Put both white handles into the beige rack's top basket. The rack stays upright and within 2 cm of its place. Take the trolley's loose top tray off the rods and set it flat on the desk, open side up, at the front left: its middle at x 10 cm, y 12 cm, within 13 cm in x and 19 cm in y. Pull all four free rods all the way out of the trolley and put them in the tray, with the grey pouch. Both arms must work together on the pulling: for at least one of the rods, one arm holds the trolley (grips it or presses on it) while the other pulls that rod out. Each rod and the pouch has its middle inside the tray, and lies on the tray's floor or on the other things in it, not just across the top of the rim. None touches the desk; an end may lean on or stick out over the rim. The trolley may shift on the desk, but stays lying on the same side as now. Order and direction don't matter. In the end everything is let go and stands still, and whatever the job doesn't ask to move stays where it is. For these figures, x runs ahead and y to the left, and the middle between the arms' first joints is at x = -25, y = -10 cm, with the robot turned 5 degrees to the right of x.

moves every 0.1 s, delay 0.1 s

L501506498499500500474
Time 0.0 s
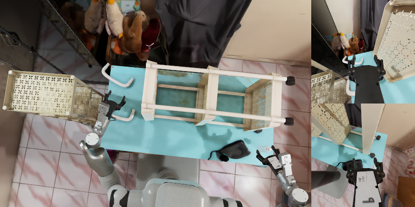C580 R626815246479559578596500527071e601811135 L442812316536525590593500463070e437840193

L502512496498500500474
L506528492496501501484
L508539488494502501500
L511552482491502501500
L513557478490501502500
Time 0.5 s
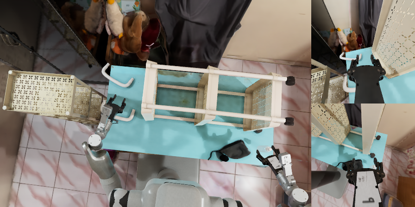C580 R626815246479559578596500527071e601811135 L445824312537531588592499462045e439840186

L516556471488498503500
L518552466487496504500
L519542468489496505500
L517536471491495504500
L512524479494497503500e502490476
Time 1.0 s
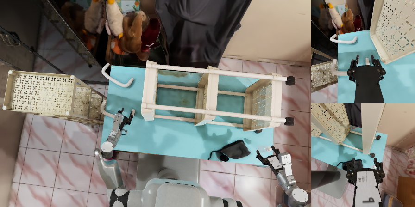C580 R626815246479559578596500527071e601811135 L451849298528550582595500468045e446837170

L509515486495498501500e493492484
L504507493
L503502498
hold
hold
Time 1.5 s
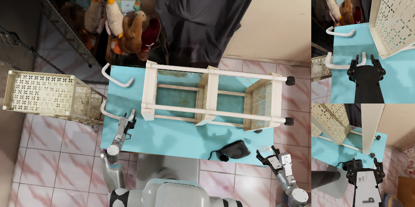C580 R626815246479559578596500527071e601811135 L454855294525555580596500471045e446835164

L501506502
L502512504
L504524509
L505533513501499500500e497502506
L505533512e494502507
L504530509
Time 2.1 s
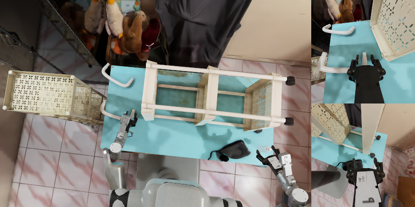C580 R626815246479559578596500527071e601811135 L455865298524554581596500472045e446835166

L503522509
L502517507
L501509504500500500464
L500507499498499500464e494499501
L499507498498499501476e494499500
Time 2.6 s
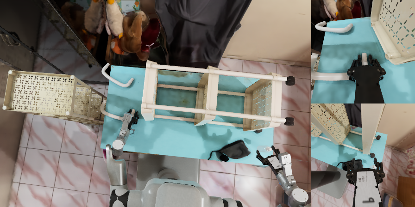C580 R626815246479559578596500527071e601811135 L457871302524552582596500471029e445837168

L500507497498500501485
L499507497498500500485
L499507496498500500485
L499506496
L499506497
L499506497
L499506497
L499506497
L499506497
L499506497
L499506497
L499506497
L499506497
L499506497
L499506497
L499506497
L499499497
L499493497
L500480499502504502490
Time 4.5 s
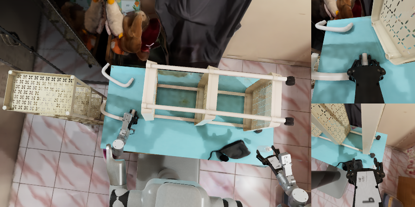C580 R626815246479559578596500527071e601811135 L457872301524554581596500472024e443836169

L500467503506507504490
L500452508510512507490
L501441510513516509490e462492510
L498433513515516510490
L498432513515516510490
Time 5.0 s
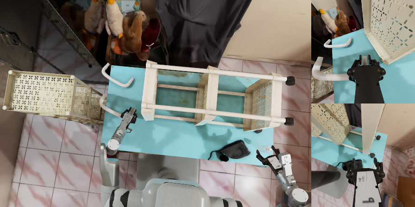C580 R626815246479559578596500527071e601811135 L458852303535546581588514454018e432834171

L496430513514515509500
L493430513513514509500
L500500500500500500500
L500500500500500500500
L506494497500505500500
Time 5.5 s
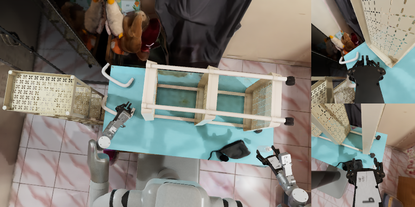C580 R626815246479559578596500527071e601811135 L457831307545539580577529443007e419831179

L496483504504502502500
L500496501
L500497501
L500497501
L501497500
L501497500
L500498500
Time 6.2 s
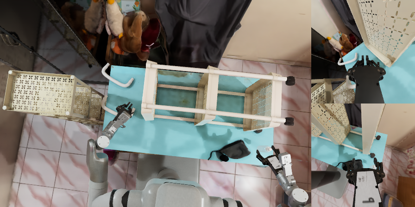C580 R626815246479559578596500527071e601811135 L457829307547538579575530441007e418830180

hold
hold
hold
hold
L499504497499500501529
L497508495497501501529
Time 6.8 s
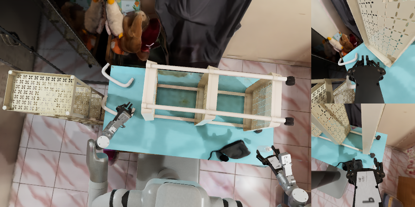C580 R626815246479559578596500527071e601811135 L457829307547538579575530441012e418830180

L493518488494504503519
L489527483491505505500
L485537477488506507500
L483542473486508507500
L483539475488507507500
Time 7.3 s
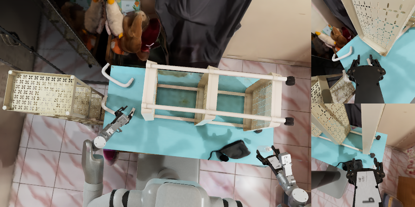C580 R626815246479559578596500527071e601811135 L453841298551552568566527430036e412825177

L486533479490505506500
L491523485493503504500
L493515490495502503500
L496508495
L497504499
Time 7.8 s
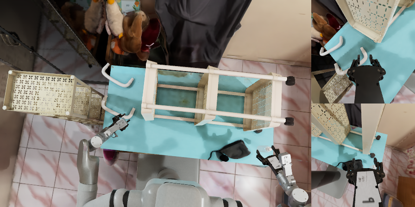C580 R626815246479559578596500527071e601811135 L449852290552564556559522422036e407819174

L498502499
L499502499
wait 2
L501503502500496498508
L503504505500493496508
L509508509500487492505
L512510514500481489500
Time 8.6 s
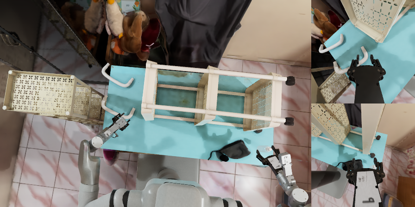C580 R626815246479559578596500527071e601811135 L448854292549563560566519427043e411822173

L515513514499478486500
L515514515499478485500
L512515512500483488500
L509515509500488492500
L507519509499494496500
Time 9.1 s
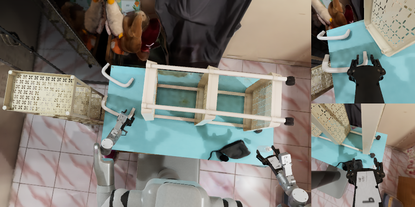C580 R626815246479559578596500527071e601811135 L453862299537555575589503455043e429833171

L507523509
L505521509
L505518507
L503509504500500500466
L502503501500500500466
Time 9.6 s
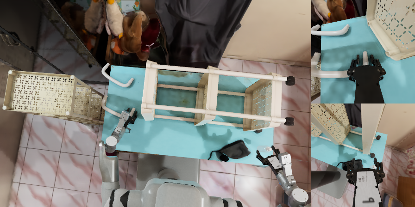C580 R626815246479559578596500527071e601811135 L455871302535555576591500458038e434835173

L501500501501500500477
L501500501500500500485
L501501500500500500485
L501500500500500500485
hold
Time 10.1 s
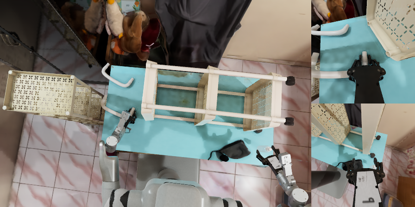C580 R626815246479559578596500527071e601811135 L455871303535554576591500458024e434835173

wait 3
L500494500
L500487500
L500475501503503501490
L499468502506505502490
L498455502509508505490
L500445502511512507490
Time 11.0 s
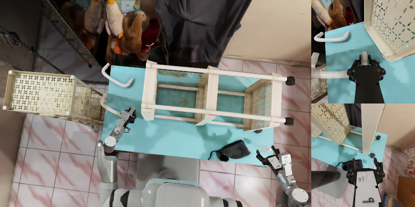C580 R626815246479559578596500527071e601811135 L456861303538552577588504453024e431834174

L498437504513513508490
L496436504513512507490
L494435504513512507490
L492435504513511507490
L489435505513509507490
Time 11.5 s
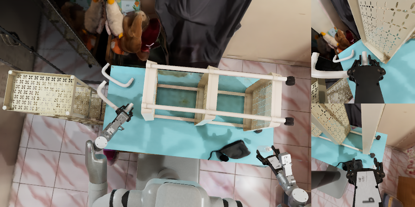C580 R626815246479559578596500527071e601811135 L456830303551541576574525437024e418829179

L486435505512508506490
L481436504510505505490
L476437504508503504490
L470441503506500502490
L465443504505497501490
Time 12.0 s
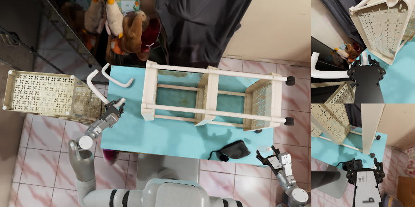C580 R626815246479559578596500527071e601811135 L448800305557533576564540435024e407823189

L459447503504494499490
L456449502503492497490
L451455501501490495490
L448459500500489494490e482477502
L443466499499486492490e485480497
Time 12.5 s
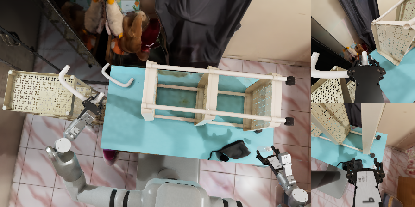C580 R626815246479559578596500527071e601811135 L426776306548527583574538445024e399815197

L439474499498484491490
L439484498499484488490
L437489497500483486490
L437498497500483485490
L437503497501483485490e504506498
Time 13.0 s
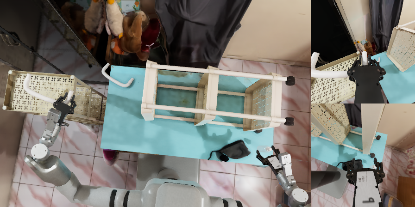C580 R626815246479559578596500527071e601811135 L395767306528523593593519468024e396811196

L447506497501485486490e505506498
L456509496500488488490
L471505497501492492490
L481502498501495495490
L492499499501498498490
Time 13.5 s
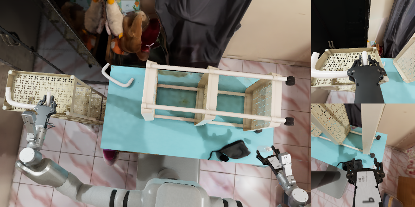C580 R626815246479559578596500527071e601811135 L373771305511519598599500489024e399814196

L497498499
L499498499
L499497499
L499497499
L499497499
L500498500
hold
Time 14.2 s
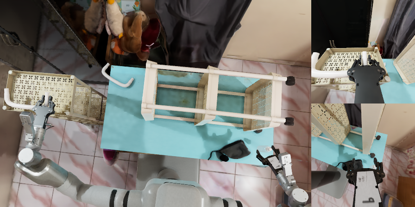C580 R626815246479559578596500527071e601811135 L372771305510518598600499490024e399815197

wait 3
L501507500
L501515501501499501490
L501526501
L503531501
L502528501
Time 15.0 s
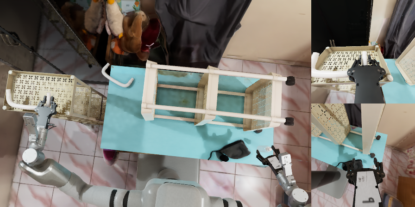C580 R626815246479559578596500527071e601811135 L372776305509516598600500491024e402818195

L501523501
L501513501
L500507501
L500503500
L500503500
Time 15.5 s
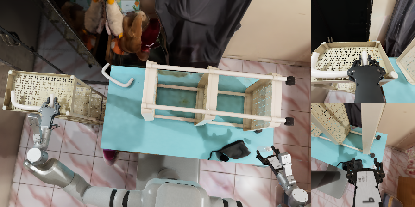C580 R626815246479559578596500527071e601811135 L372783305509517598600500491024e405822193

L500503500
L500503500
L500502500
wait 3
L500500500500500500514
L500499500500500500512
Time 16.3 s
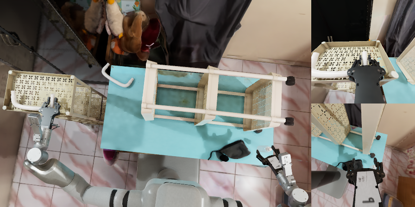C580 R626815246479559578596500527071e601811135 L372783305509517598600500491025e405822193

Re502487492 L500492500500500500509
Re503483489 L500485500
R501503498 L500473499
L499467498
Re502485491 L508473499501502504509
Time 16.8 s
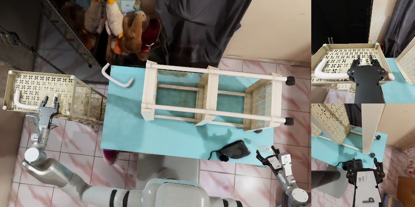C580 R626816245479560577596500527071e601808133 L373777305509518598600499491035e402819194

Re503481489 L519484501500505508509
R501501499 L539493504498507511506e493491492
R500499500 L553499507496508512500e494492492
L561506509495510512500
Re502486493 L562510511496510511500
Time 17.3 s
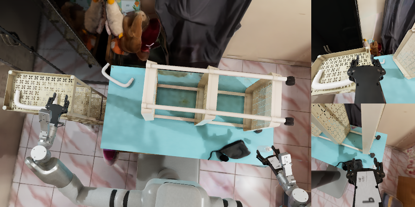C580 R626816245479560577596500527071e602804131 L389772307516523596597514481044e399814194

Re502485493 L561517514495509509500
L560522516494509508500
L554529519493509506500
L548535522493508504500
L540542524492507502500
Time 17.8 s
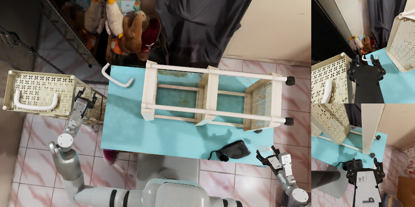C580 R626816245479560577596500527071e602801129 L418784315525536590590525465044e397812197

Re501490496 L536546525491506501500e495492514
Re501490496 L528550527491504499500e496492516
L524552527490504499500
R500502504503500501500 L521554527489503498500
R500504508507500502500 L519552527490502498500
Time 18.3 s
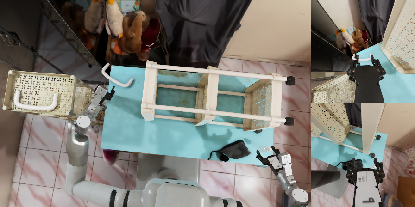C580 R626816246479559578596499527071e602800129 L433810328533550580587518453044e397811206

R501508517514502504500 L519553527489501498500
R501511524520504505500 L519553526488501499500
R497511524522510506500 L521552525486500500500
R494509523521516506500 L523552523485499500500
R488504520517519504500 L524544520486499501500
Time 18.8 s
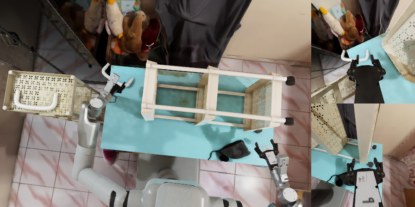C580 R627820256486533593599497516071e590812131 L443839341534567566587506450044e404813222

R485500516514521503500 L522538516487499503500
R487497510511515503500 L516523511491499502500
R490497506507509503500 L511513507494499501500
R497498502503505501500e494495495 L503505504
R498498500e503493493 L502501502e498496502
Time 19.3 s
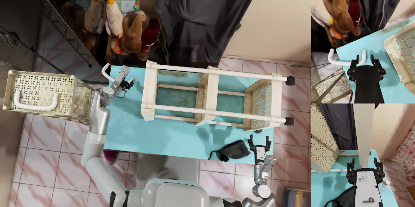C580 R622821262511515598599500489071e569822133 L451854346530579554588500452044e413813235

Le496496500
L498498501
L499498501
L499498501
hold
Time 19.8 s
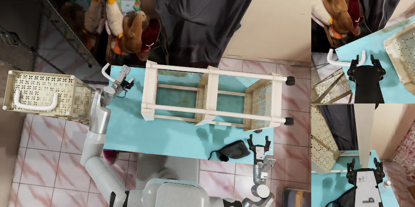C580 R622821262511514598599500489071e569821132 L451854346530579553588500452044e413812235

hold
hold
hold
R501498507 L500507500500503500500
R502498514 L499513500500505500500
R502498524501501500500 L497523499500506500500
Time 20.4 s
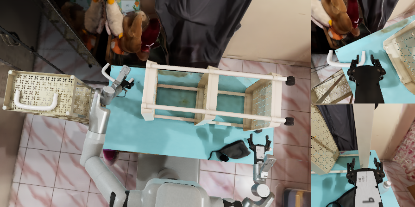C580 R622821264512514598599500488071e571821133 L451855346532579553586500449044e412811236

R504500529 L497528499500507500500
R502500526e522510516 L498530500499504501500
R502501520e518506512 L500527503
R501502510 L505521504
R501500503 L504518504
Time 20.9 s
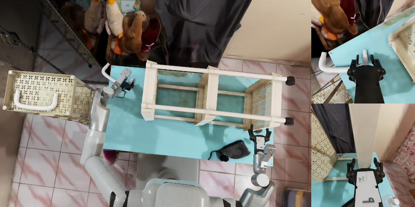C580 R624821275513514598599500487071e579826140 L451868347535578551582500443044e413812236

R501501500500500500463 L502510503500500500465
R501500500500500500463 L501504500500500500465
R501501500500500500475 L500501500500500500477
R500501501500500500487 L501501500500500500484
R500501501500500500487 L501501500500500500484
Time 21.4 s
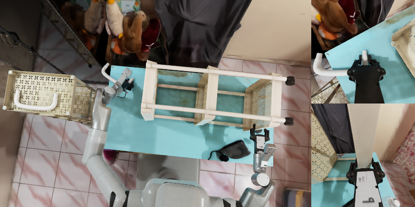C580 R624821275513513598599500487048e580826140 L451871348535578551582500443025e415812237

R500501500500500500487 L501501500500500500484
L501500499
L500500499
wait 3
L500493500
L500487500
L499468503503500500490
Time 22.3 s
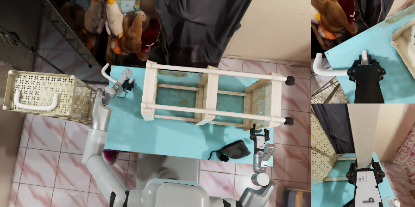C580 R624821275513513598599500487048e580827140 L452870348535579550582500443025e414812237

L497453505505499500490
L493440508508499501490
L491436508509500501490
L488434509509499500490
L486434508509499500490
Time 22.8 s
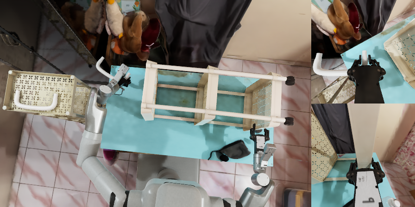C580 R624821275513513598599500487048e580827140 L449846350534574558583506445025e409807235

L484434507510499500490
L482435506510499501490
R501500505500499500490 L480437504510498501490
R501500509500497500490 L479436503511498500490
R502500513500495500490 L476438500511498500490
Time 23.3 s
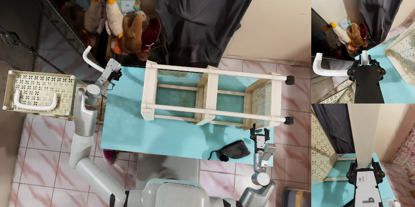C580 R624821276512513598599500488048e581827141 L440814352532564570584515449025e402799234

R501500515500494501490 L473439499511498500490
R501500514499494501490 L469441496510497499490
R500500513500495500490 L467442494510497499490
R499499508 L463445491510496499490
R499499503 L460448488510495499490
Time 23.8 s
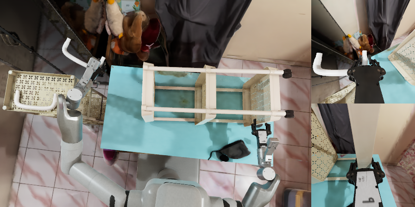C580 R625821282503513599600500497048e589828146 L424785351529550582587522456025e396792229

L455456484508494498490
L453463481506493497490
L447475477502491496490
L444485474499489495490
L443499472496488494490
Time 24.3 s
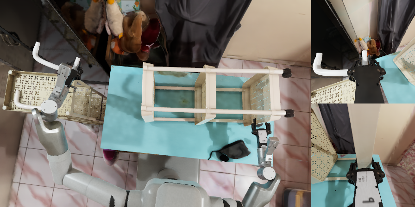C580 R625821282503513599600500497048e589828147 L400767341520541589593520470025e390786219

L444507471495487494490
L450513473494488494490
L458514476494490494490e495495480
L472511484496493496490e496494486
L481507490497495499490
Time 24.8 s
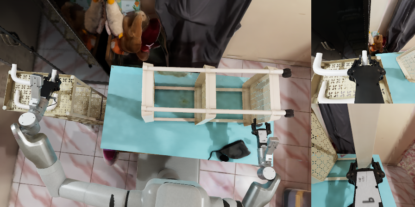C580 R625821282503513599600500497048e589828147 L376771329508547588599508487025e386784208

L493504496
L497501499
hold
hold
hold
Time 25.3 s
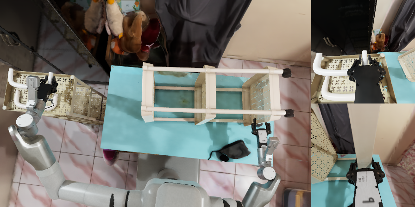C580 R625821282503513599600500497048e589828147 L373772327505549587599507490025e386784206

hold
L501507500
L502516500
L504527501
L504531501499500499490e504516494
L504528501e502511493
L502523500
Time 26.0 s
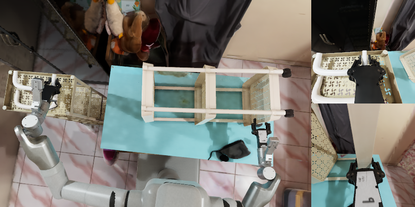C580 R625821282503513599600500497048e589828147 L373782327505549587599507491025e387790205

L502513500
L501504500
hold
hold
L500498501500501501514
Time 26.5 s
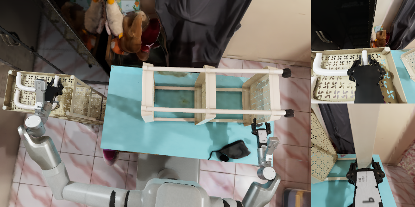C580 R625821282503513599600500497048e589828147 L374787327505550587599506491025e388792204

L500498500500501501512
L500493499500500500508
L500487499
L500474500e494477499
L499469499e492469498
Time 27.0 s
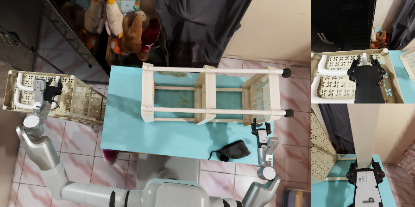C580 R625821282503513599600500497048e589828147 L374782327506549587599506490036e387790204

L507475498501504501500
L519484498503508499500
L538488498506512498500
L553487497508514497500
L562491495508515496500
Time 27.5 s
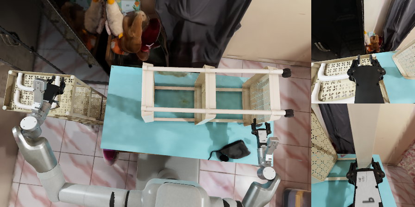C580 R625821282503513599600500497048e589828147 L385771326518543588597505478036e386786203

L565492494508516496500
L566498492508516495500e506520497
L565502491508516494500e507521496
L562514488506516494500
L561520486506516493500
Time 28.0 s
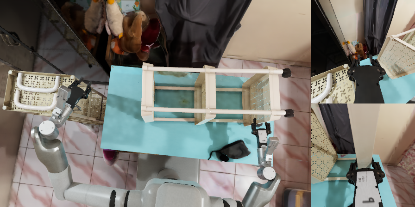C580 R625821282503513599600500497048e589828147 L418770322546527585588502452036e390798202

L557529482505517490500
L553536479505518489500
L545544476504517489500
L541547473504517489500
L537548470504518488500
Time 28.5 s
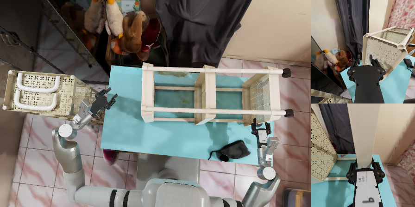C580 R625821282503513599600500497048e589828147 L445785311573508568569495427036e399814195

L534549469505519487500
L531548466506520487500
L531547463506522487500
L526541466506520489500
L523535471507518490500e493495509
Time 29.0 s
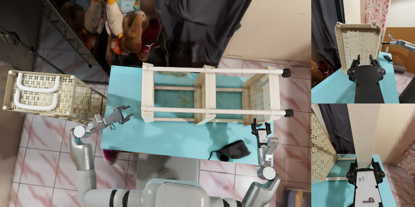C580 R625821282503513599600500497048e589828147 L462807292592482536536495407036e407823190

L517524478506514492500e471474513
L513524482502511497500
L508517487501508499500
L506514490500506500500
L503508494500503501500
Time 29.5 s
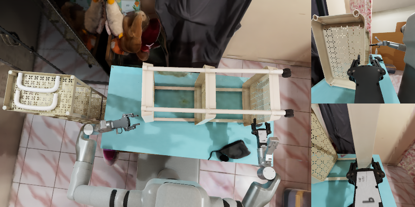C580 R625821282503513599600500497048e589828147 L468816283593467516517500401036e398813197

L501506497
hold
hold
hold
L507500502500502501500
L515498505501503501500
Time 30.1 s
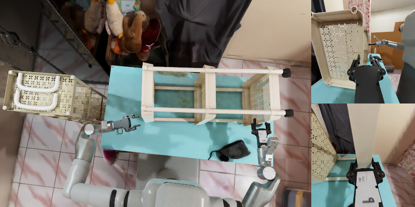C580 R625821282503513599600500497048e589828147 L470818282594469514514500401036e395809201

L524494507501503500500
L529493507501504500500
L526492503501503500500
L521492502e500498508
L512496500500501500464e498495505
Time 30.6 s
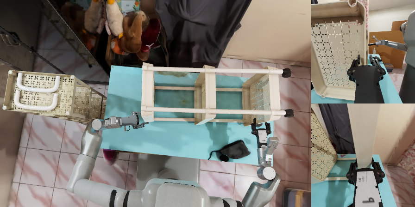C580 R625821282503513599600500497048e589828147 L481815285595469509510501401036e398813205

L504499499500501500464
L500500500500500500478
hold
hold
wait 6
R505500500 L493500500
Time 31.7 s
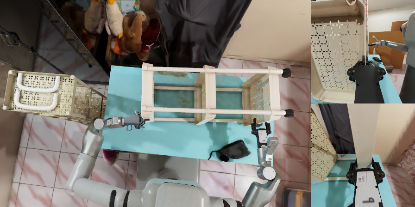C580 R625821282503513599600500497048e590828147 L483814285595469509509501400003e398812206

R511500500 L486500500
R519500499 L477500501
R525501499 L471500502
R529501499 L479499507500496503498
R529500499 L490498508500493506498
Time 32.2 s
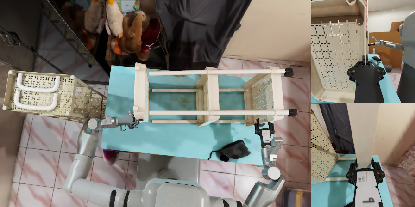C580 R630821283500513599600501500048e593827148 L474814285595470510510501401003e395808205

R530500498 L502493516500488511498e482469494
R530500498 L509488525499485514498e481462496
R526501498 L513485526498485516498
R522500498 L515486528497484516498
R515500499 L515486526496485516498
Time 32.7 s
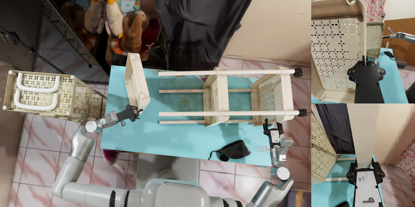C580 R640821282500513599600500499048e598826150 L475811299593493537537502407003e388794203

R510500499 L514487524494485516498
R507500499 L510492518491486515498
R507500499 L508496511489487514498
R506500499 L505505505487487512498
R505500499 L504509500486488511498
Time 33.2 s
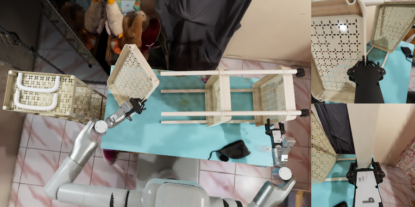C580 R642821282501513599600500499048e599826151 L479812310575529559562500422003e386784205

R503500499 L503516496485488511498
R502500499 L504517494485488509498
L504522492485487509498
L505523492485487510498e520541524
L507523491486488509498e523538527
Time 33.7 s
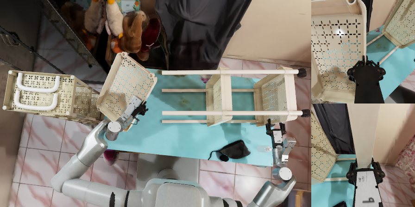C580 R643821282502513599600500498048e599826151 L477826308548562562582494443003e390794211

L507522493488489508498
L505527492487489509498
L504530493486488509498
L505529494488489509498e517500532
L504528495489490509498e512488532
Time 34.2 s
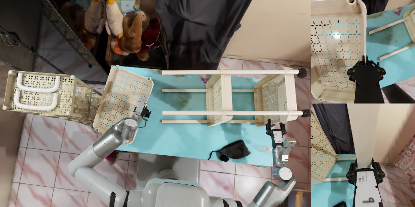C580 R643821282502513599600500498048e599826151 L477842303521584551594498466003e401806226

L501526496490491508498
L502523497492492507498
L500527498492492508498e508464534
L498531500491492509498
L498527502495495507498
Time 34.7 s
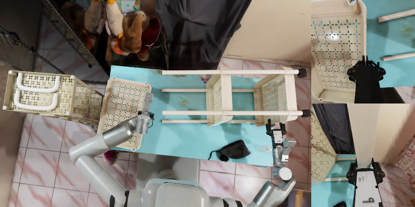C580 R643821282502513599600500498048e599826151 L477857299501593536598506483003e405795241

L500523502498498504498
L502519500e505493508
L502517499e503490507
L500506502
L501501502
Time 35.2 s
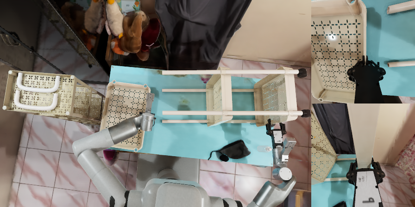C580 R643821282502513599600500498048e599826151 L477868299494595532599510486003e409792246

L502499502
L501499501
L501499501
L502499501
L501499501
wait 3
L501499500500500500524
L501498500500500500524
L501492497500500500518
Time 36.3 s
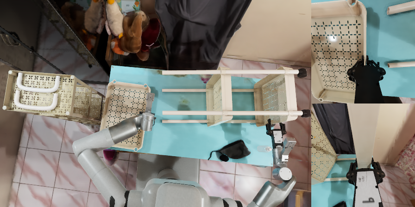C580 R643821282502513599600500498048e599826151 L477868300494594532598511486015e409791247

L501486494e497485503
L502478493500500499519e495479503
L501474493501501499518
L502473495503507497512
L503473496504512494500
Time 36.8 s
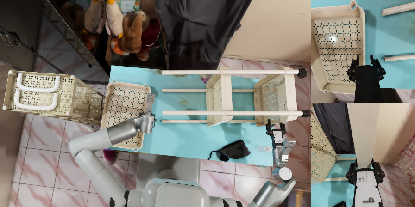C580 R643821282502513599600500498048e599826151 L478859297497594533598509483042e407784246

L504464498507517491500
L505455499509520489500e471478468
L505449499509521489500e472480465
L505446499510522490500
L505444499511522490500
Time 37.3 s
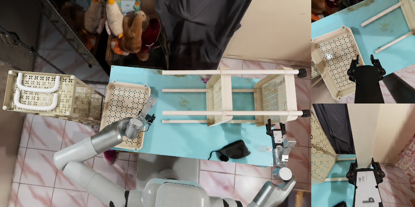C580 R643821282502513599600500498048e599826151 L482838295527587540586497449044e395776233

L505445498510521490500
L505445497510520491500
L504445496511520493500
L504441494513520494500
L505437492514519495500
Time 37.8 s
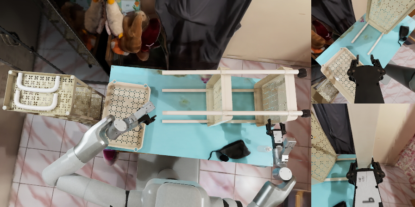C580 R643821282502513599600500498048e599826151 L486810292557573538557498418044e388772220

L506435489516518496500
L508435488517518497500
L513441487519518499500
L518446486521517499500
L528463488521518498500
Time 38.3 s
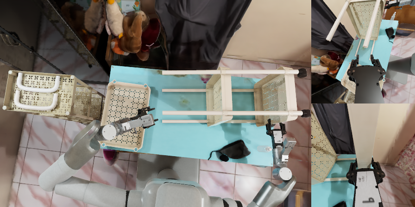C580 R643821282502513599600500498048e599826151 L492779285573559535526523406044e387768216

L535478491522518497500
L537494493518517497500
L536504496515515497500e507511520
L527507498510510498500e506511517
L518506497505507498500
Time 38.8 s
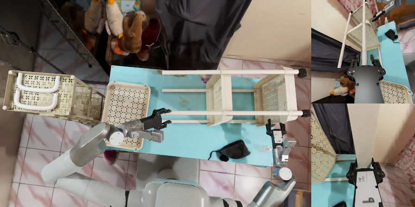C580 R643821282502513599600500498048e599826151 L508771282585543530502555416044e389769222

L508502499502503499500
L502502500
hold
hold
L507503504
L515506507499499499500
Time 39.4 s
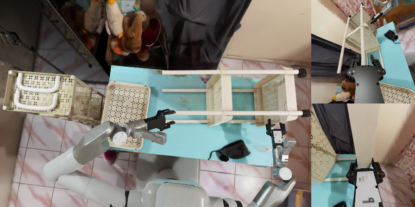C580 R643821282502513599600500498048e599826151 L512771282586541529499558419044e390771226

L523510509
L528513511
L525512509
L520511505
L510506503499500499464
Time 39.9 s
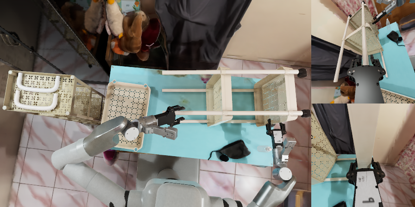C580 R643821282502513599600500498048e599826151 L523776287586541529500558418044e396772236

L503503500499500499464
L500501501500500500476
L500500500500500500491
L500500500500500500491
L500500500499500500491
hold
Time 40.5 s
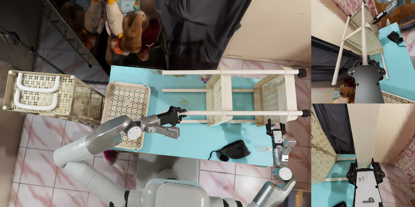C580 R643821282502513599600500498048e599826151 L525777287587540529501557418017e397773238

hold
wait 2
L495500500
L490500500
L484500500
R502501500 L481501501
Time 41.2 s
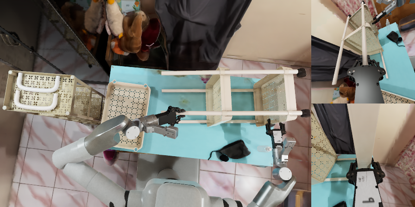C580 R643821282502513599600500498048e599826151 L522777287587541528500557418017e396773235

L477504503499497497490
L472507505497495495490
L463519512493490493490
L457528518491486491490
L454539520490484490490
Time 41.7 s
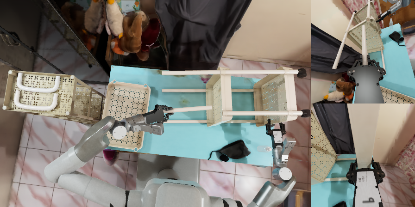C580 R643821282502513599600500498048e599826151 L508781291587535535514551415017e389773221

L453544520490483490490
L453548518490482490490
L453549516491481490490
L453551512492479490490
L454552508492478491490
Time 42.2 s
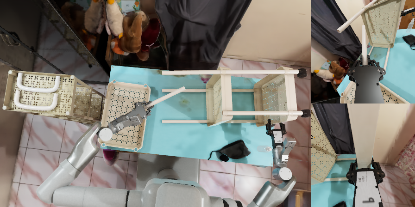C580 R643821282502513599600500498048e599826151 L484802302578524558550533420017e384771203

L455553502492479492490
L456551499493478492490
L454551495492478493490
L455551491491479494490
L453550487489479496490
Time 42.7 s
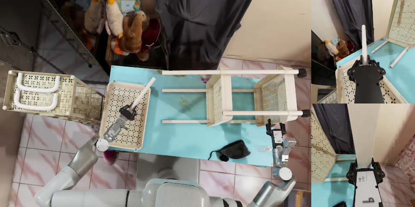C580 R643821282502513599600500498048e599826151 L460826304552523582582515444017e384768197

L454548483488480497490
L454544480487481498490
L454543478485482499490
L462536480486485500490e501491501
L471530483488487500490e501493503
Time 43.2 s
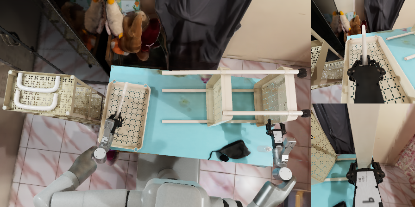C580 R643821282502513599600500498048e599826151 L436849296522541588597502475018e384766196

L485525489492492500490
L495522494496496500490
L499526498
L500531498
L500528498
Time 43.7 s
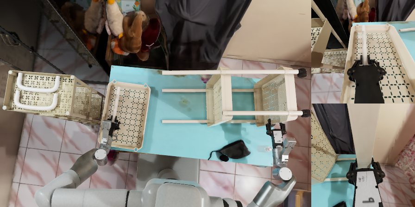C580 R643821282502513599600500498048e599826151 L430862293513550586599500485018e384769199

L500521499
L500511499
L500504499
hold
hold
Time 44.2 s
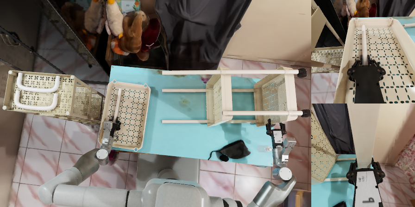C580 R643821282502513599600500498048e599826151 L430869292513550586599500485018e384774202

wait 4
L500500499499500500514
L500500499499500500513
L500492499500500500510
L500484500
L501477503501501500515
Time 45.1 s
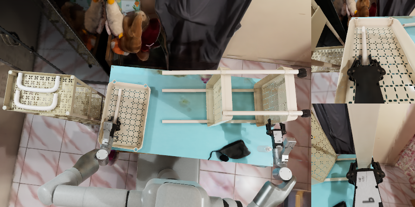C580 R643821282502513599600500498048e599826151 L430868291513551585599500485029e384773202

L502472505502502501515
L510469511506506504509
L519469517509510507500
L529463526511512509500
L537457532513514510500
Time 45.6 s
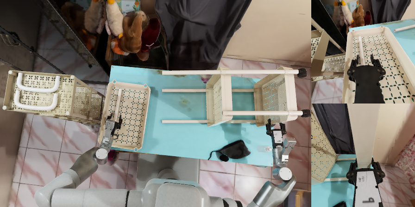C580 R643821282502513599600500498048e599826151 L435855296518545587596510475043e384768199

L543453534513516509500
L543453532512516510500
L544450530511517511500
L545449528511517511500
L544446524510517513500
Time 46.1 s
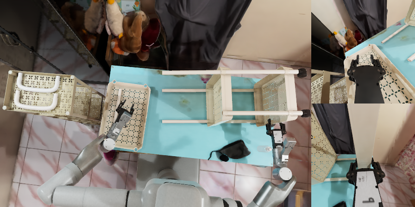C580 R643821282502513599600500498048e599826151 L456835310536534587581535452043e384772203

L544445520508518514500
L544441515508518514500
L543440511507517516500
L544440508506515517500
L545438507506514516500
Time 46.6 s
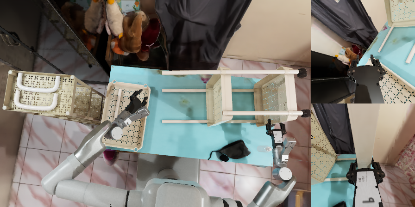C580 R643821282502513599600500498048e599826151 L478811317552541575548559435043e387776214

L547438507506511516500e523514554
L546440509507508516500e531506562
L551441509508507514500
L549444511508506516500
L545452509507504515500
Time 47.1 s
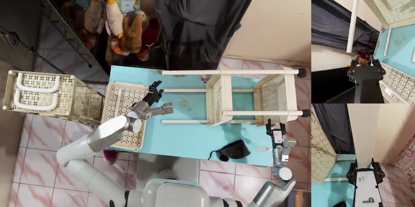C580 R643821282502513599600500498048e599826151 L500786321549551571516575436043e400777240

L539456509507503512500
L527470506505502508500
L516479504504501505500
L506490502502500503500
L502495500
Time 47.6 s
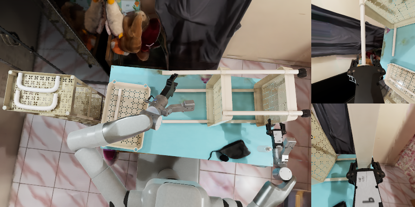C580 R643821282502513599600500498048e599826151 L515771324543552574501581442043e415762254

L500498500
L500498499
L500498499
L500498500
L500498499
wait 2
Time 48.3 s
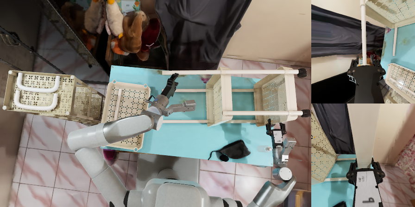C580 R643821282502513599600500498048e599826151 L515770324542552574500582442043e416761255

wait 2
L502504506
L505508512500499499500
L510515519
L513520523500499500500
L511518520
L509515515
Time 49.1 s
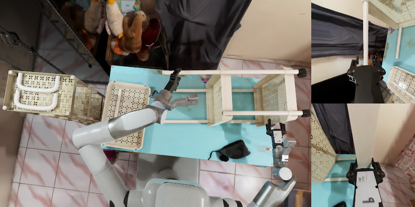C580 R643821282502513599600500498048e599826151 L519775332542551575502582443043e420763257

L505508508499500500464
L502505502499500500464
L501502500500500500477
L501502500500500500491
L501502500500500500491
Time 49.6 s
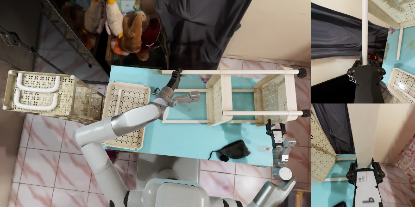C580 R643821282502513599600500498048e599826151 L520777335542551575502582443018e422765259

L501501500500500500491
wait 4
L495501500
L490501500
L483500500
L478500501
L471503500497497497490
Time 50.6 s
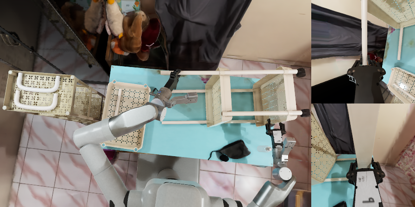C580 R643821282502513599600500498048e599826151 L517778334542551575501582443018e418766257

L470505496495496494490
L460513491492493490490
L452522486489491487490
L447530483488489486490
L447533480487488486490
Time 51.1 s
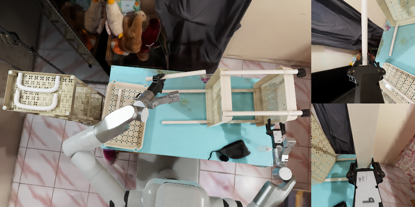C580 R643821282502513599600500498048e599826151 L498785330543555572520571433018e405773246

L448537478487487487490
L448538479487486488490
L450542478486485490490
L451542478487484491490
L454545476486482493490
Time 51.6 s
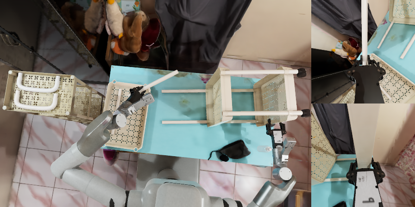C580 R643821282502513599600500498048e599826151 L473805319539562567552546428018e391782225

L454547477485480496490
L459548475485479497490
L462548474485477498490
L466548471485477498490
L468546469485478497490
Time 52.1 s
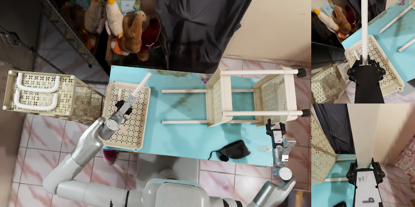C580 R643821282502513599600500498048e599826151 L452829307520577560581522445018e386779210

L470545467486477496490
L471546465486477495490
L477542469488481494490
L480536475490483495490
L487530485493489497490
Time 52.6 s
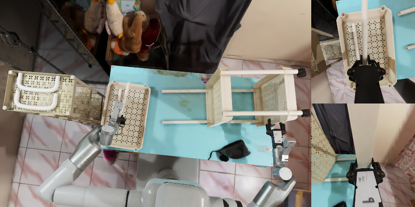C580 R643821282502513599600500498048e599826151 L439851292508589546597503478018e384773204

L493526494496494499490
L498527499499497499490
L499531499
L500527497
L500521498
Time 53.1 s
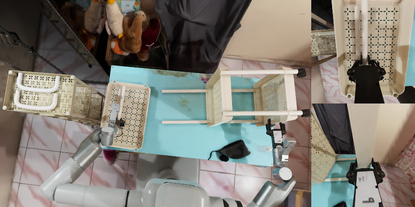C580 R643821282502513599600500498048e599826151 L437865289506590543599500486018e384777205

L499511500
L499504500
hold
hold
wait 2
L499498501500500500514
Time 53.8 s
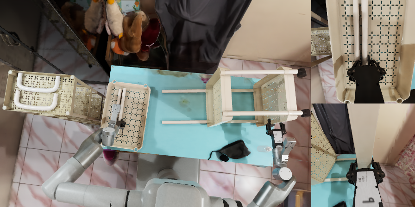C580 R643821282502513599600500498048e599826151 L437869289506591542599500486018e385779206

L500498500500500500513
L500490500500500500510
L500483500
L500477502501502500511
L502476502501504500510
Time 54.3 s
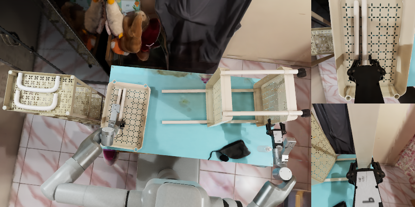C580 R643821282502513599600500498048e599826151 L437865288507591541599499486031e385777205

L515479504502511500507
L528483505503517499500
L545486506503523498500
L555487508504527498500
L564488508504528497500
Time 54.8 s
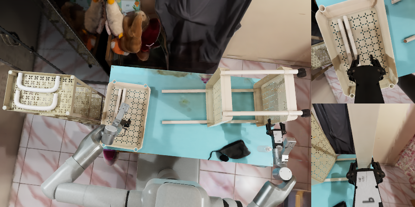C580 R643821282502513599600500498048e599826151 L450857290519589541590500457040e385779208

L565490507504527497500
L566494504504527496500
L565498501504528496500
L563504497502528497500
L562507493501528499500
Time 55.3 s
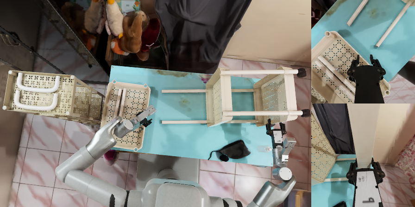C580 R643821282502513599600500498048e599826151 L483855292543585531557501418040e394793223

L560507493500528502500
L558505494498528506500
L550503496498524507500
L543501498499521507500
L529501499499515505500
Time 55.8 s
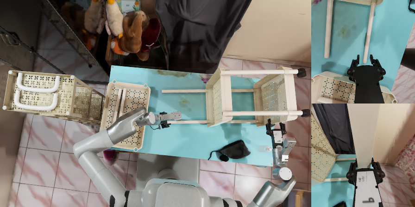C580 R643821282502513599600500498048e599826151 L511858287546589506512500401040e410795245

L519500501500509503500
L507501502500503502500
L502500500
hold
hold
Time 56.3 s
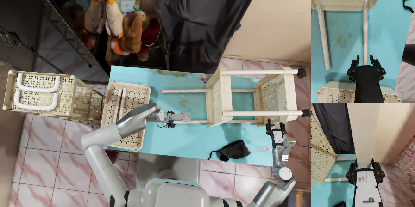C580 R643821282502513599600500498048e599826151 L517859287543590501501500400040e419793253

hold
L502507498
L505515497
L509525495500501500500
L511530495
L510526495
L509520497
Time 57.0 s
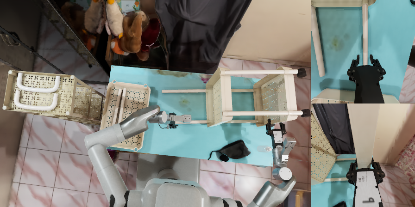C580 R643821282502513599600500498048e599826151 L521868286542591501501501400040e422797253

L505510500500501500468
L502504499500501501468
L500501500500500501479
L501500500500500500491
L501500500500500500491
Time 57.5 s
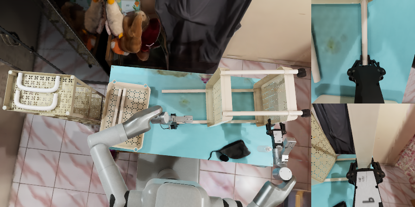C580 R643821282502513599600500498048e599826151 L522872286542591500500500400018e424799253

L501500500500500500491
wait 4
L495500500
L490500500
L484499499
L479500500
L483492500
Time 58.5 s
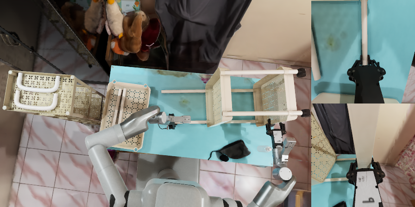C580 R643821282502513599600500498048e599826151 L519872285542591500500500400018e421798252

L487483500
L487474502501494497490
L484469504502489494490
L475468505502483491490
L469466505502478490490
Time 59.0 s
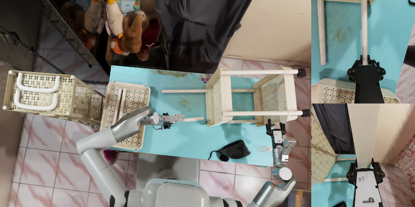C580 R643821282502513599600500498048e599826151 L511861286547588506511501401018e411795245

L460471507502475491490
L457475507501474491490
L449487506499473496490e470489456
L444496505497473500490e474482462
L442502501496474502490
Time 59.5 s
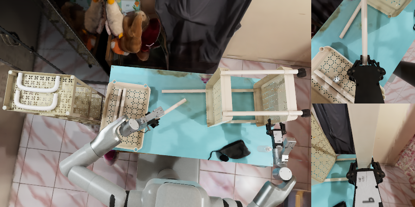C580 R643821282502513599600500498048e599826151 L490849290549581530555498417018e395794224

L442505499496474504490
L444507497495474505490
L446506496495474505490
L448507496496474505490
L450508496496475505490
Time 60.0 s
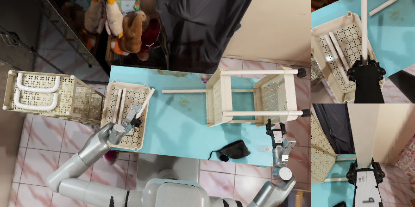C580 R643821282502513599600500498048e599826151 L462851290526587542589496454018e387784211

L460510495495478504490
L468510496496480504490
L482515498498487502490
L493519499499494501490
L498526498
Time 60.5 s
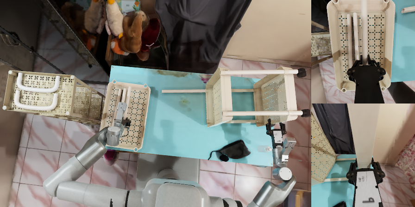C580 R643821282502513599600500498048e599826151 L446857289506590543599500485018e386781208

L500530498
L500527497
L500521497
L499511499
L499504499
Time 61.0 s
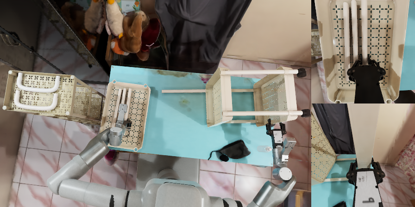C580 R643821282502513599600500498048e599826151 L446868289505590542599500486018e387786209

hold
hold
L499499500500500500514
L499498500500500500513
L499491500500500500510
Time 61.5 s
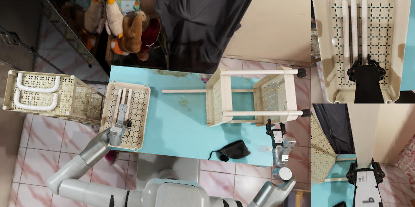C580 R643821282502513599600500498048e599826151 L446869289505591542599500487024e387786209

L500483500
L501477503501502500505
L502475503502504500500
L511479511504511499500
L520483519505517499500
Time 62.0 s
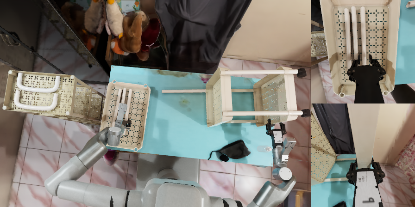C580 R643821282502513599600500498048e599826151 L447861289508590542598500481033e386784209

L532486529506522498500
L541486537507526497500
L546488542506526496500
L548490544505526496500
L550494544503526498500
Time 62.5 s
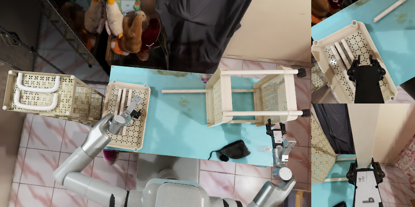C580 R643821282502513599600500498048e599826151 L466855306532585542580501440034e393792221

L550497545501526499500
L548500539498527502500
L543503534497526507500
L539503529498526509500
L537503526498527509500
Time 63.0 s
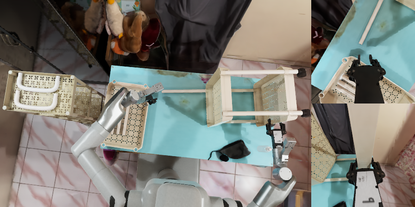C580 R643821282502513599600500498048e599826151 L490856323545587520540500409034e412791248

L532503523499525508500
L530502520499522508500
L520502514499515506500
L514500510500509503500
L504501506500504502500
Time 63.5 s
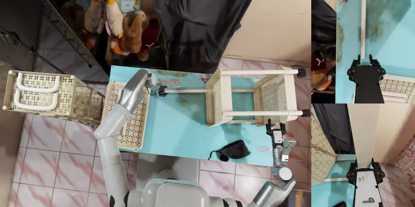C580 R643821282502513599600500498048e599826151 L505858331538592501502500400034e438783264

L501500502
hold
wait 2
L504506501
L508513501
L513524500
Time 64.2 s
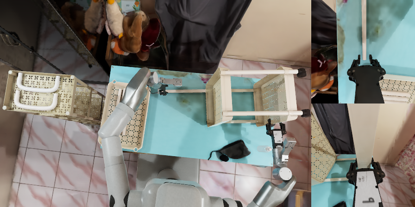C580 R643821282502513599600500498048e599826151 L507860333537593500500500400034e443783265

L515531500
L513528499
L510522499
L504511500500500499474
L502505499500500499474
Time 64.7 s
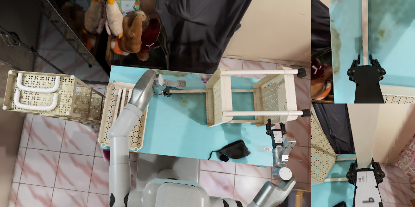C580 R643821282502513599600500498048e599826151 L512871333537593500500500400029e452788265

L500501500500499500484
L500500500500499500492
L500500500500500500492
L500500500500500500491
hold
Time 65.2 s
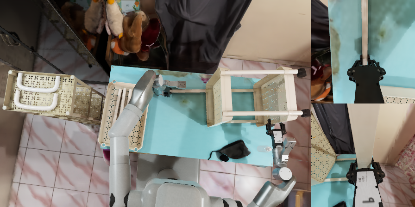C580 R643821282502513599600500498048e599826151 L512872333537593500500500400017e452789265

hold
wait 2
L495500500
L490500500
L484499500
L479499501
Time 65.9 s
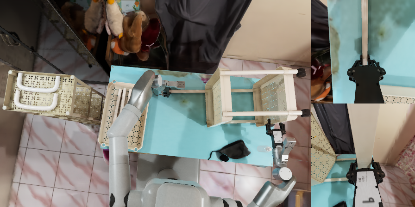C580 R643821282502513599600500498048e599826151 L511872332538593500500500400017e450789265

L480491502
L486482502500499499490
L492473497501493495490
L491470494501486492490
R500500500500500500523 L487469488500481489490
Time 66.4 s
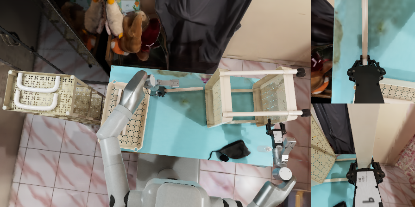C580 R643821282502513599600500498048e599826151 L503864332541591504509500400017e437787262

R500500500500500500523 L487470482500477487490
R499501500500500500518 L480475476500477486490
R499501500500500500505 L475479471499478485490
R499499494 L464488463498476490490
R499498487 L457495456497474496490
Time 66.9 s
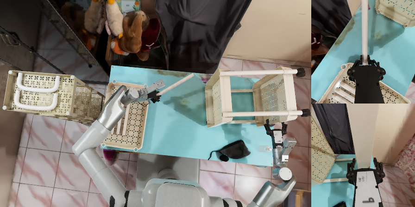C580 R644821281503513599600500497069e598826150 L493851322555580524549492413018e409792244

R499497479500499500465 L457500451496476501490
R499497475500499500465 L459502451495478504490
R494501477499493497476 L461503451495478506490
R489504480499487494493 L461504452494477507490
R482512481498483490500 L461506452493476508490
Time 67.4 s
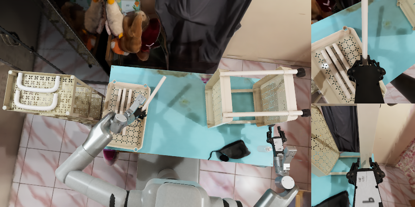C580 R641820271495513599600497506036e596823144 L470851299536585539583490446018e391793218

R475518480497479488500 L461508453493476509490
R469522480497477488500 L469509460494479509490
R468523482497478487500 L475510468494482508490
R465526484496478487500 L488515481496488504490
R463527485495478487500 L496519492498493502490
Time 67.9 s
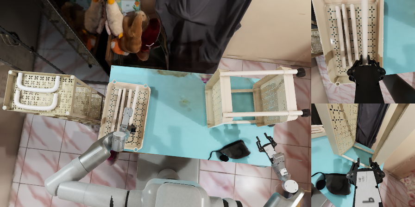C580 R625829262461522589587476544035e602816140 L454855280508592539598499483018e386783208

R460529486495479485500 L500526496498497501490
R458530487495479484500e521474495 L501531498
R457530489494480484500e525470497 L501528498
R457533488491480483500 L501522497
R460527490491480483500 L500512498
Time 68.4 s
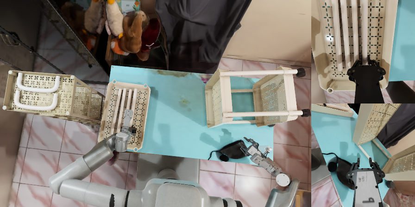C580 R606845256441545567555461574035e611806140 L453867279505592538599501487018e387788209

R464521492492480484500 L501505498
R470516491491480485500e533471521
R474513490489480485500e537465528
R479511489488480485500
R482508490489481486500
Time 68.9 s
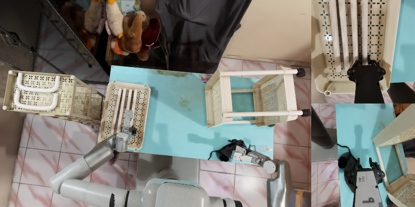C580 R591855251440572535515467593035e625794149 L453869278505593537599500487018e388789209

R488505494493486490500
R492502497496490494500e515478523
R496501498498495497500e508485512
R498501498
R499500498
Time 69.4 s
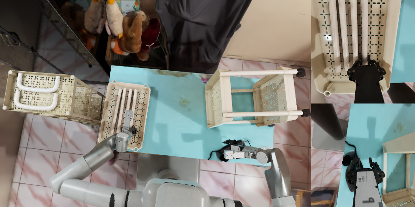C580 R587856249446582518494475597035e633785161 L453869279505593537599500487018e388789209

hold
hold
R498500499
hold
hold
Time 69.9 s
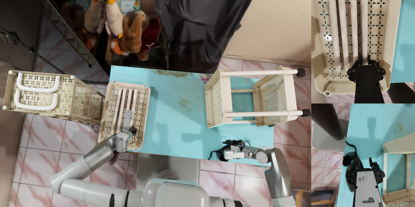C580 R587856249446582517494475597035e633784161 L453869279505593537599500487018e388789209

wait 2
R501506499 L500499500500500500514
R501511498500499500500 L500498500500500500513
R503519497499498500500 L500492500500500500510
R504524496 L500486501
R503524496 L500478503502501499521
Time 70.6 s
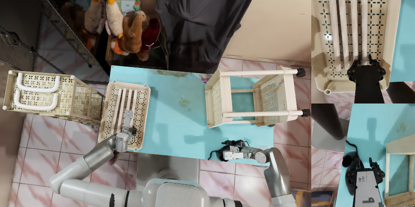C580 R587862248445582517492475597035e634783163 L453868278505593537599500487029e387789209

R500521498e506489514 L499473504502501499520
R500517499e506488515 L493474517505500499513
R500514497 L489477531508500498500
R501509497499499499465 L482478543510500498500
R504508495498500499466 L477477551511500498500
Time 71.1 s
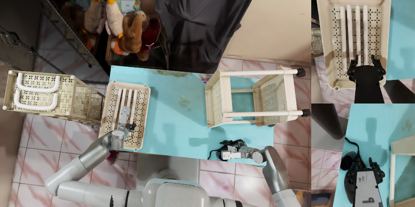C580 R585869248444581517492474596028e636779168 L451857286508590544599498486049e386783208

R505505497499500498478 L475476554511499498500
R503502499499500499490 L475477554512499498500
R502502499499500499491 L476476553513500498500
R502502499500500499491 L476476552514500498500
R502502499 L475474550518501498500
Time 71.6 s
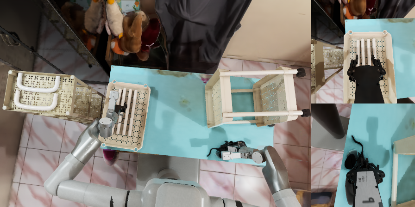C580 R586870248445582516491476597010e637779168 L439846314512577562599497485049e386782209

R502501499 L475473547521501498500
L475477535518501499500e499500494
L479481526515502499500
L485488516510501499500
L489493509506500500500
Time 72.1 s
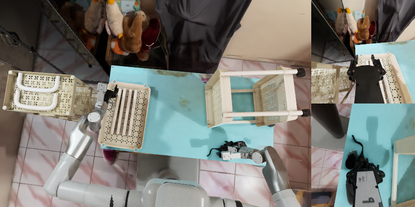C580 R586870247445582516491476597010e636779168 L429833334517553583598499481049e386782208

L496496505503501500500
L498499501
hold
hold
hold
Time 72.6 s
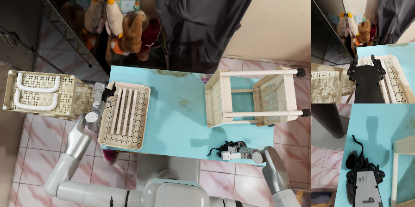C580 R587870247446582516491476597010e636779168 L427832335517550585598500480049e386782207

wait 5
R498494504
R496488508
R491481513501500502491
R488476517502501504491
R482473516503504511491
R475470515504507517491
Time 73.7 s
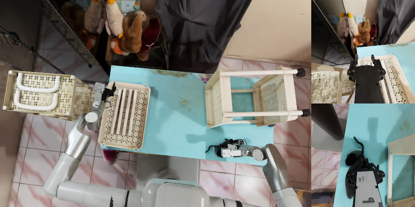C580 R584864251443580516494476597010e637779169 L427832335517550585598500480049e386782207

R467468514504510521491
R459465514504512525491
R453465511503512526491
R451465509502511526491
R447463509502510526491
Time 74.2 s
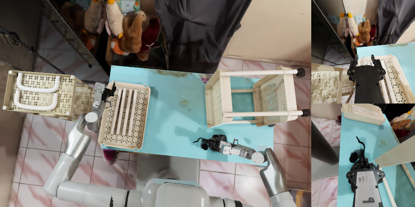C580 R565848257421551534525476594010e635783165 L427832335518550585598500480049e386782207

R445463509501510526491
R444464509499508525491
R445465510497506523491
R444462513496503521491e480560499
R442458517496502521491e470570501
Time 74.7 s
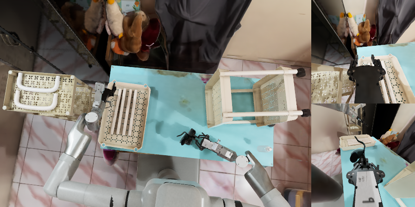C580 R538834262413517547546495588009e633793169 L427832335518550585598500480049e386782207

R441458519496501518491
R440461519495499514492
R439464518496497509492
R438467518497497505492
R437471517499498500492e451542546
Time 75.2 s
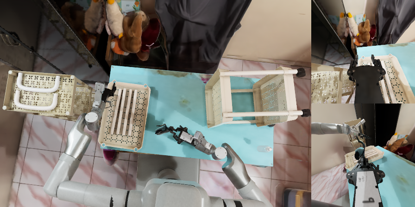C580 R508820271411505545545516588009e615822179 L427832335518550585598500480050e386782207

R436475516500498497492e446535549
R435478516501499495492
R435483515502500491492
R436487514503500488492
R437490514503500487492
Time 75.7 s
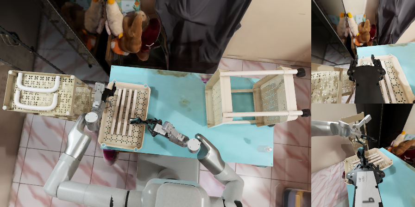C580 R476815280413519545547512587009e590836203 L427832335518550585598500480050e386782207

R451496514503500489492
R465501513504500491492
R479515520502501494492
R484523523500501498492
R486534529499502498492
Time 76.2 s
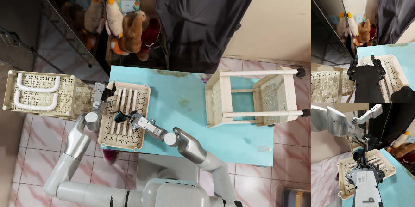C580 R457820288417532547549500587009e571833221 L427832335518550585598500480050e386782207

R484538532499502497492
R484540534498502497492
R483539534498502498492
R484538533499503498492e484486518
R485537532499503497492e482484520
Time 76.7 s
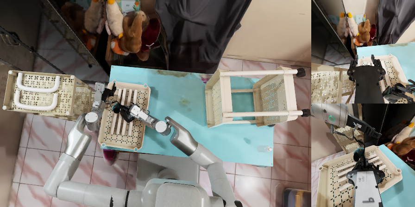C580 R448841304421537548552501585008e564830226 L427832335518550585598500480050e386782207

R487532529499502497492
R488526524
R491518519500501499493
R495513516
R498503510
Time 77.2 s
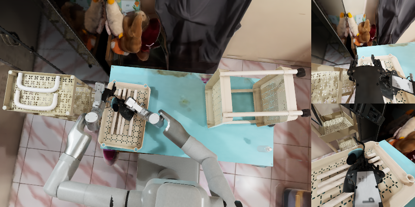C580 R442856315423541549554502584008e556823233 L427832335518550585598500480050e386782207

R501499506
R500496503
R500495504
R500495503
R500495503
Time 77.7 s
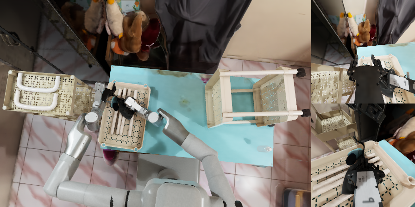C580 R442857316423541549554500584008e556820236 L427832335518550585598500480050e386782207

R500497502
R500497501
hold
hold
hold
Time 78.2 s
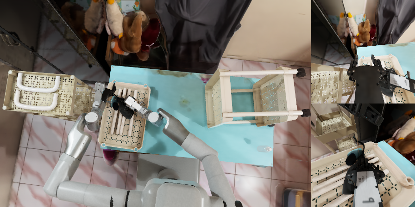C580 R442856317423540550554500584008e556820237 L427832335518550585598500480050e386782207

hold
R500500500500501500529
R500500500500501500529
R499501499499500500523
R500501499499500500507
hold
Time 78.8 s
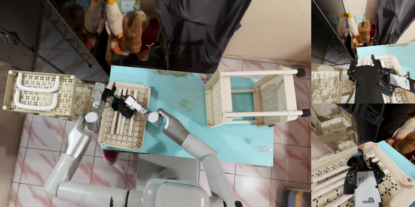C580 R442856317423541550555501584035e556820237 L427832335518550585598500480050e386782207

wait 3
R501493500
R501486499
R506471497
R511461494
R524457486
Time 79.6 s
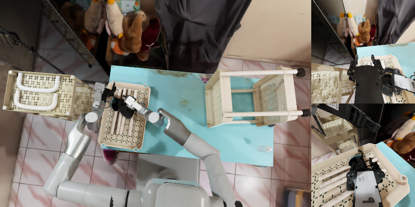C580 R444849316424542550555501583036e560820237 L427832335518550585598500480050e386782207

R535458477
R538465475
R535469477501499501500e538503492
R525479484e527500495
R517487491
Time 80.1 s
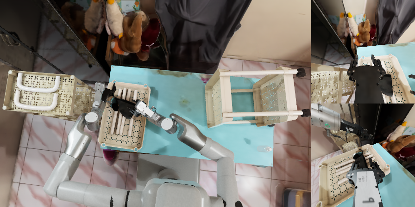C580 R460831305424541550555500584036e577822234 L427832335518550585598500480050e386782207

R507494495
R502499498
hold
hold
hold
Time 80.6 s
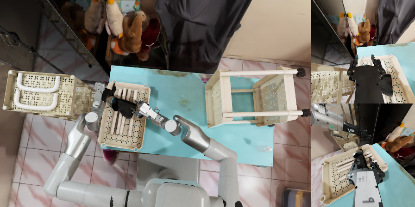C580 R463829303423540550555500584036e581822234 L427832335518550585598500480050e386782207

hold
hold
hold
hold
hold
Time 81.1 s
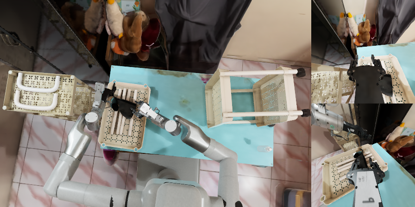C580 R463829303423541550555500584036e581822233 L427832335518550585598500480050e386782207

hold
hold
hold
hold
hold
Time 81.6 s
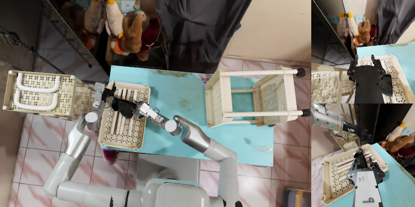C580 R463829303423541550555500584036e581822233 L427832335518550585598500480050e386782207

done
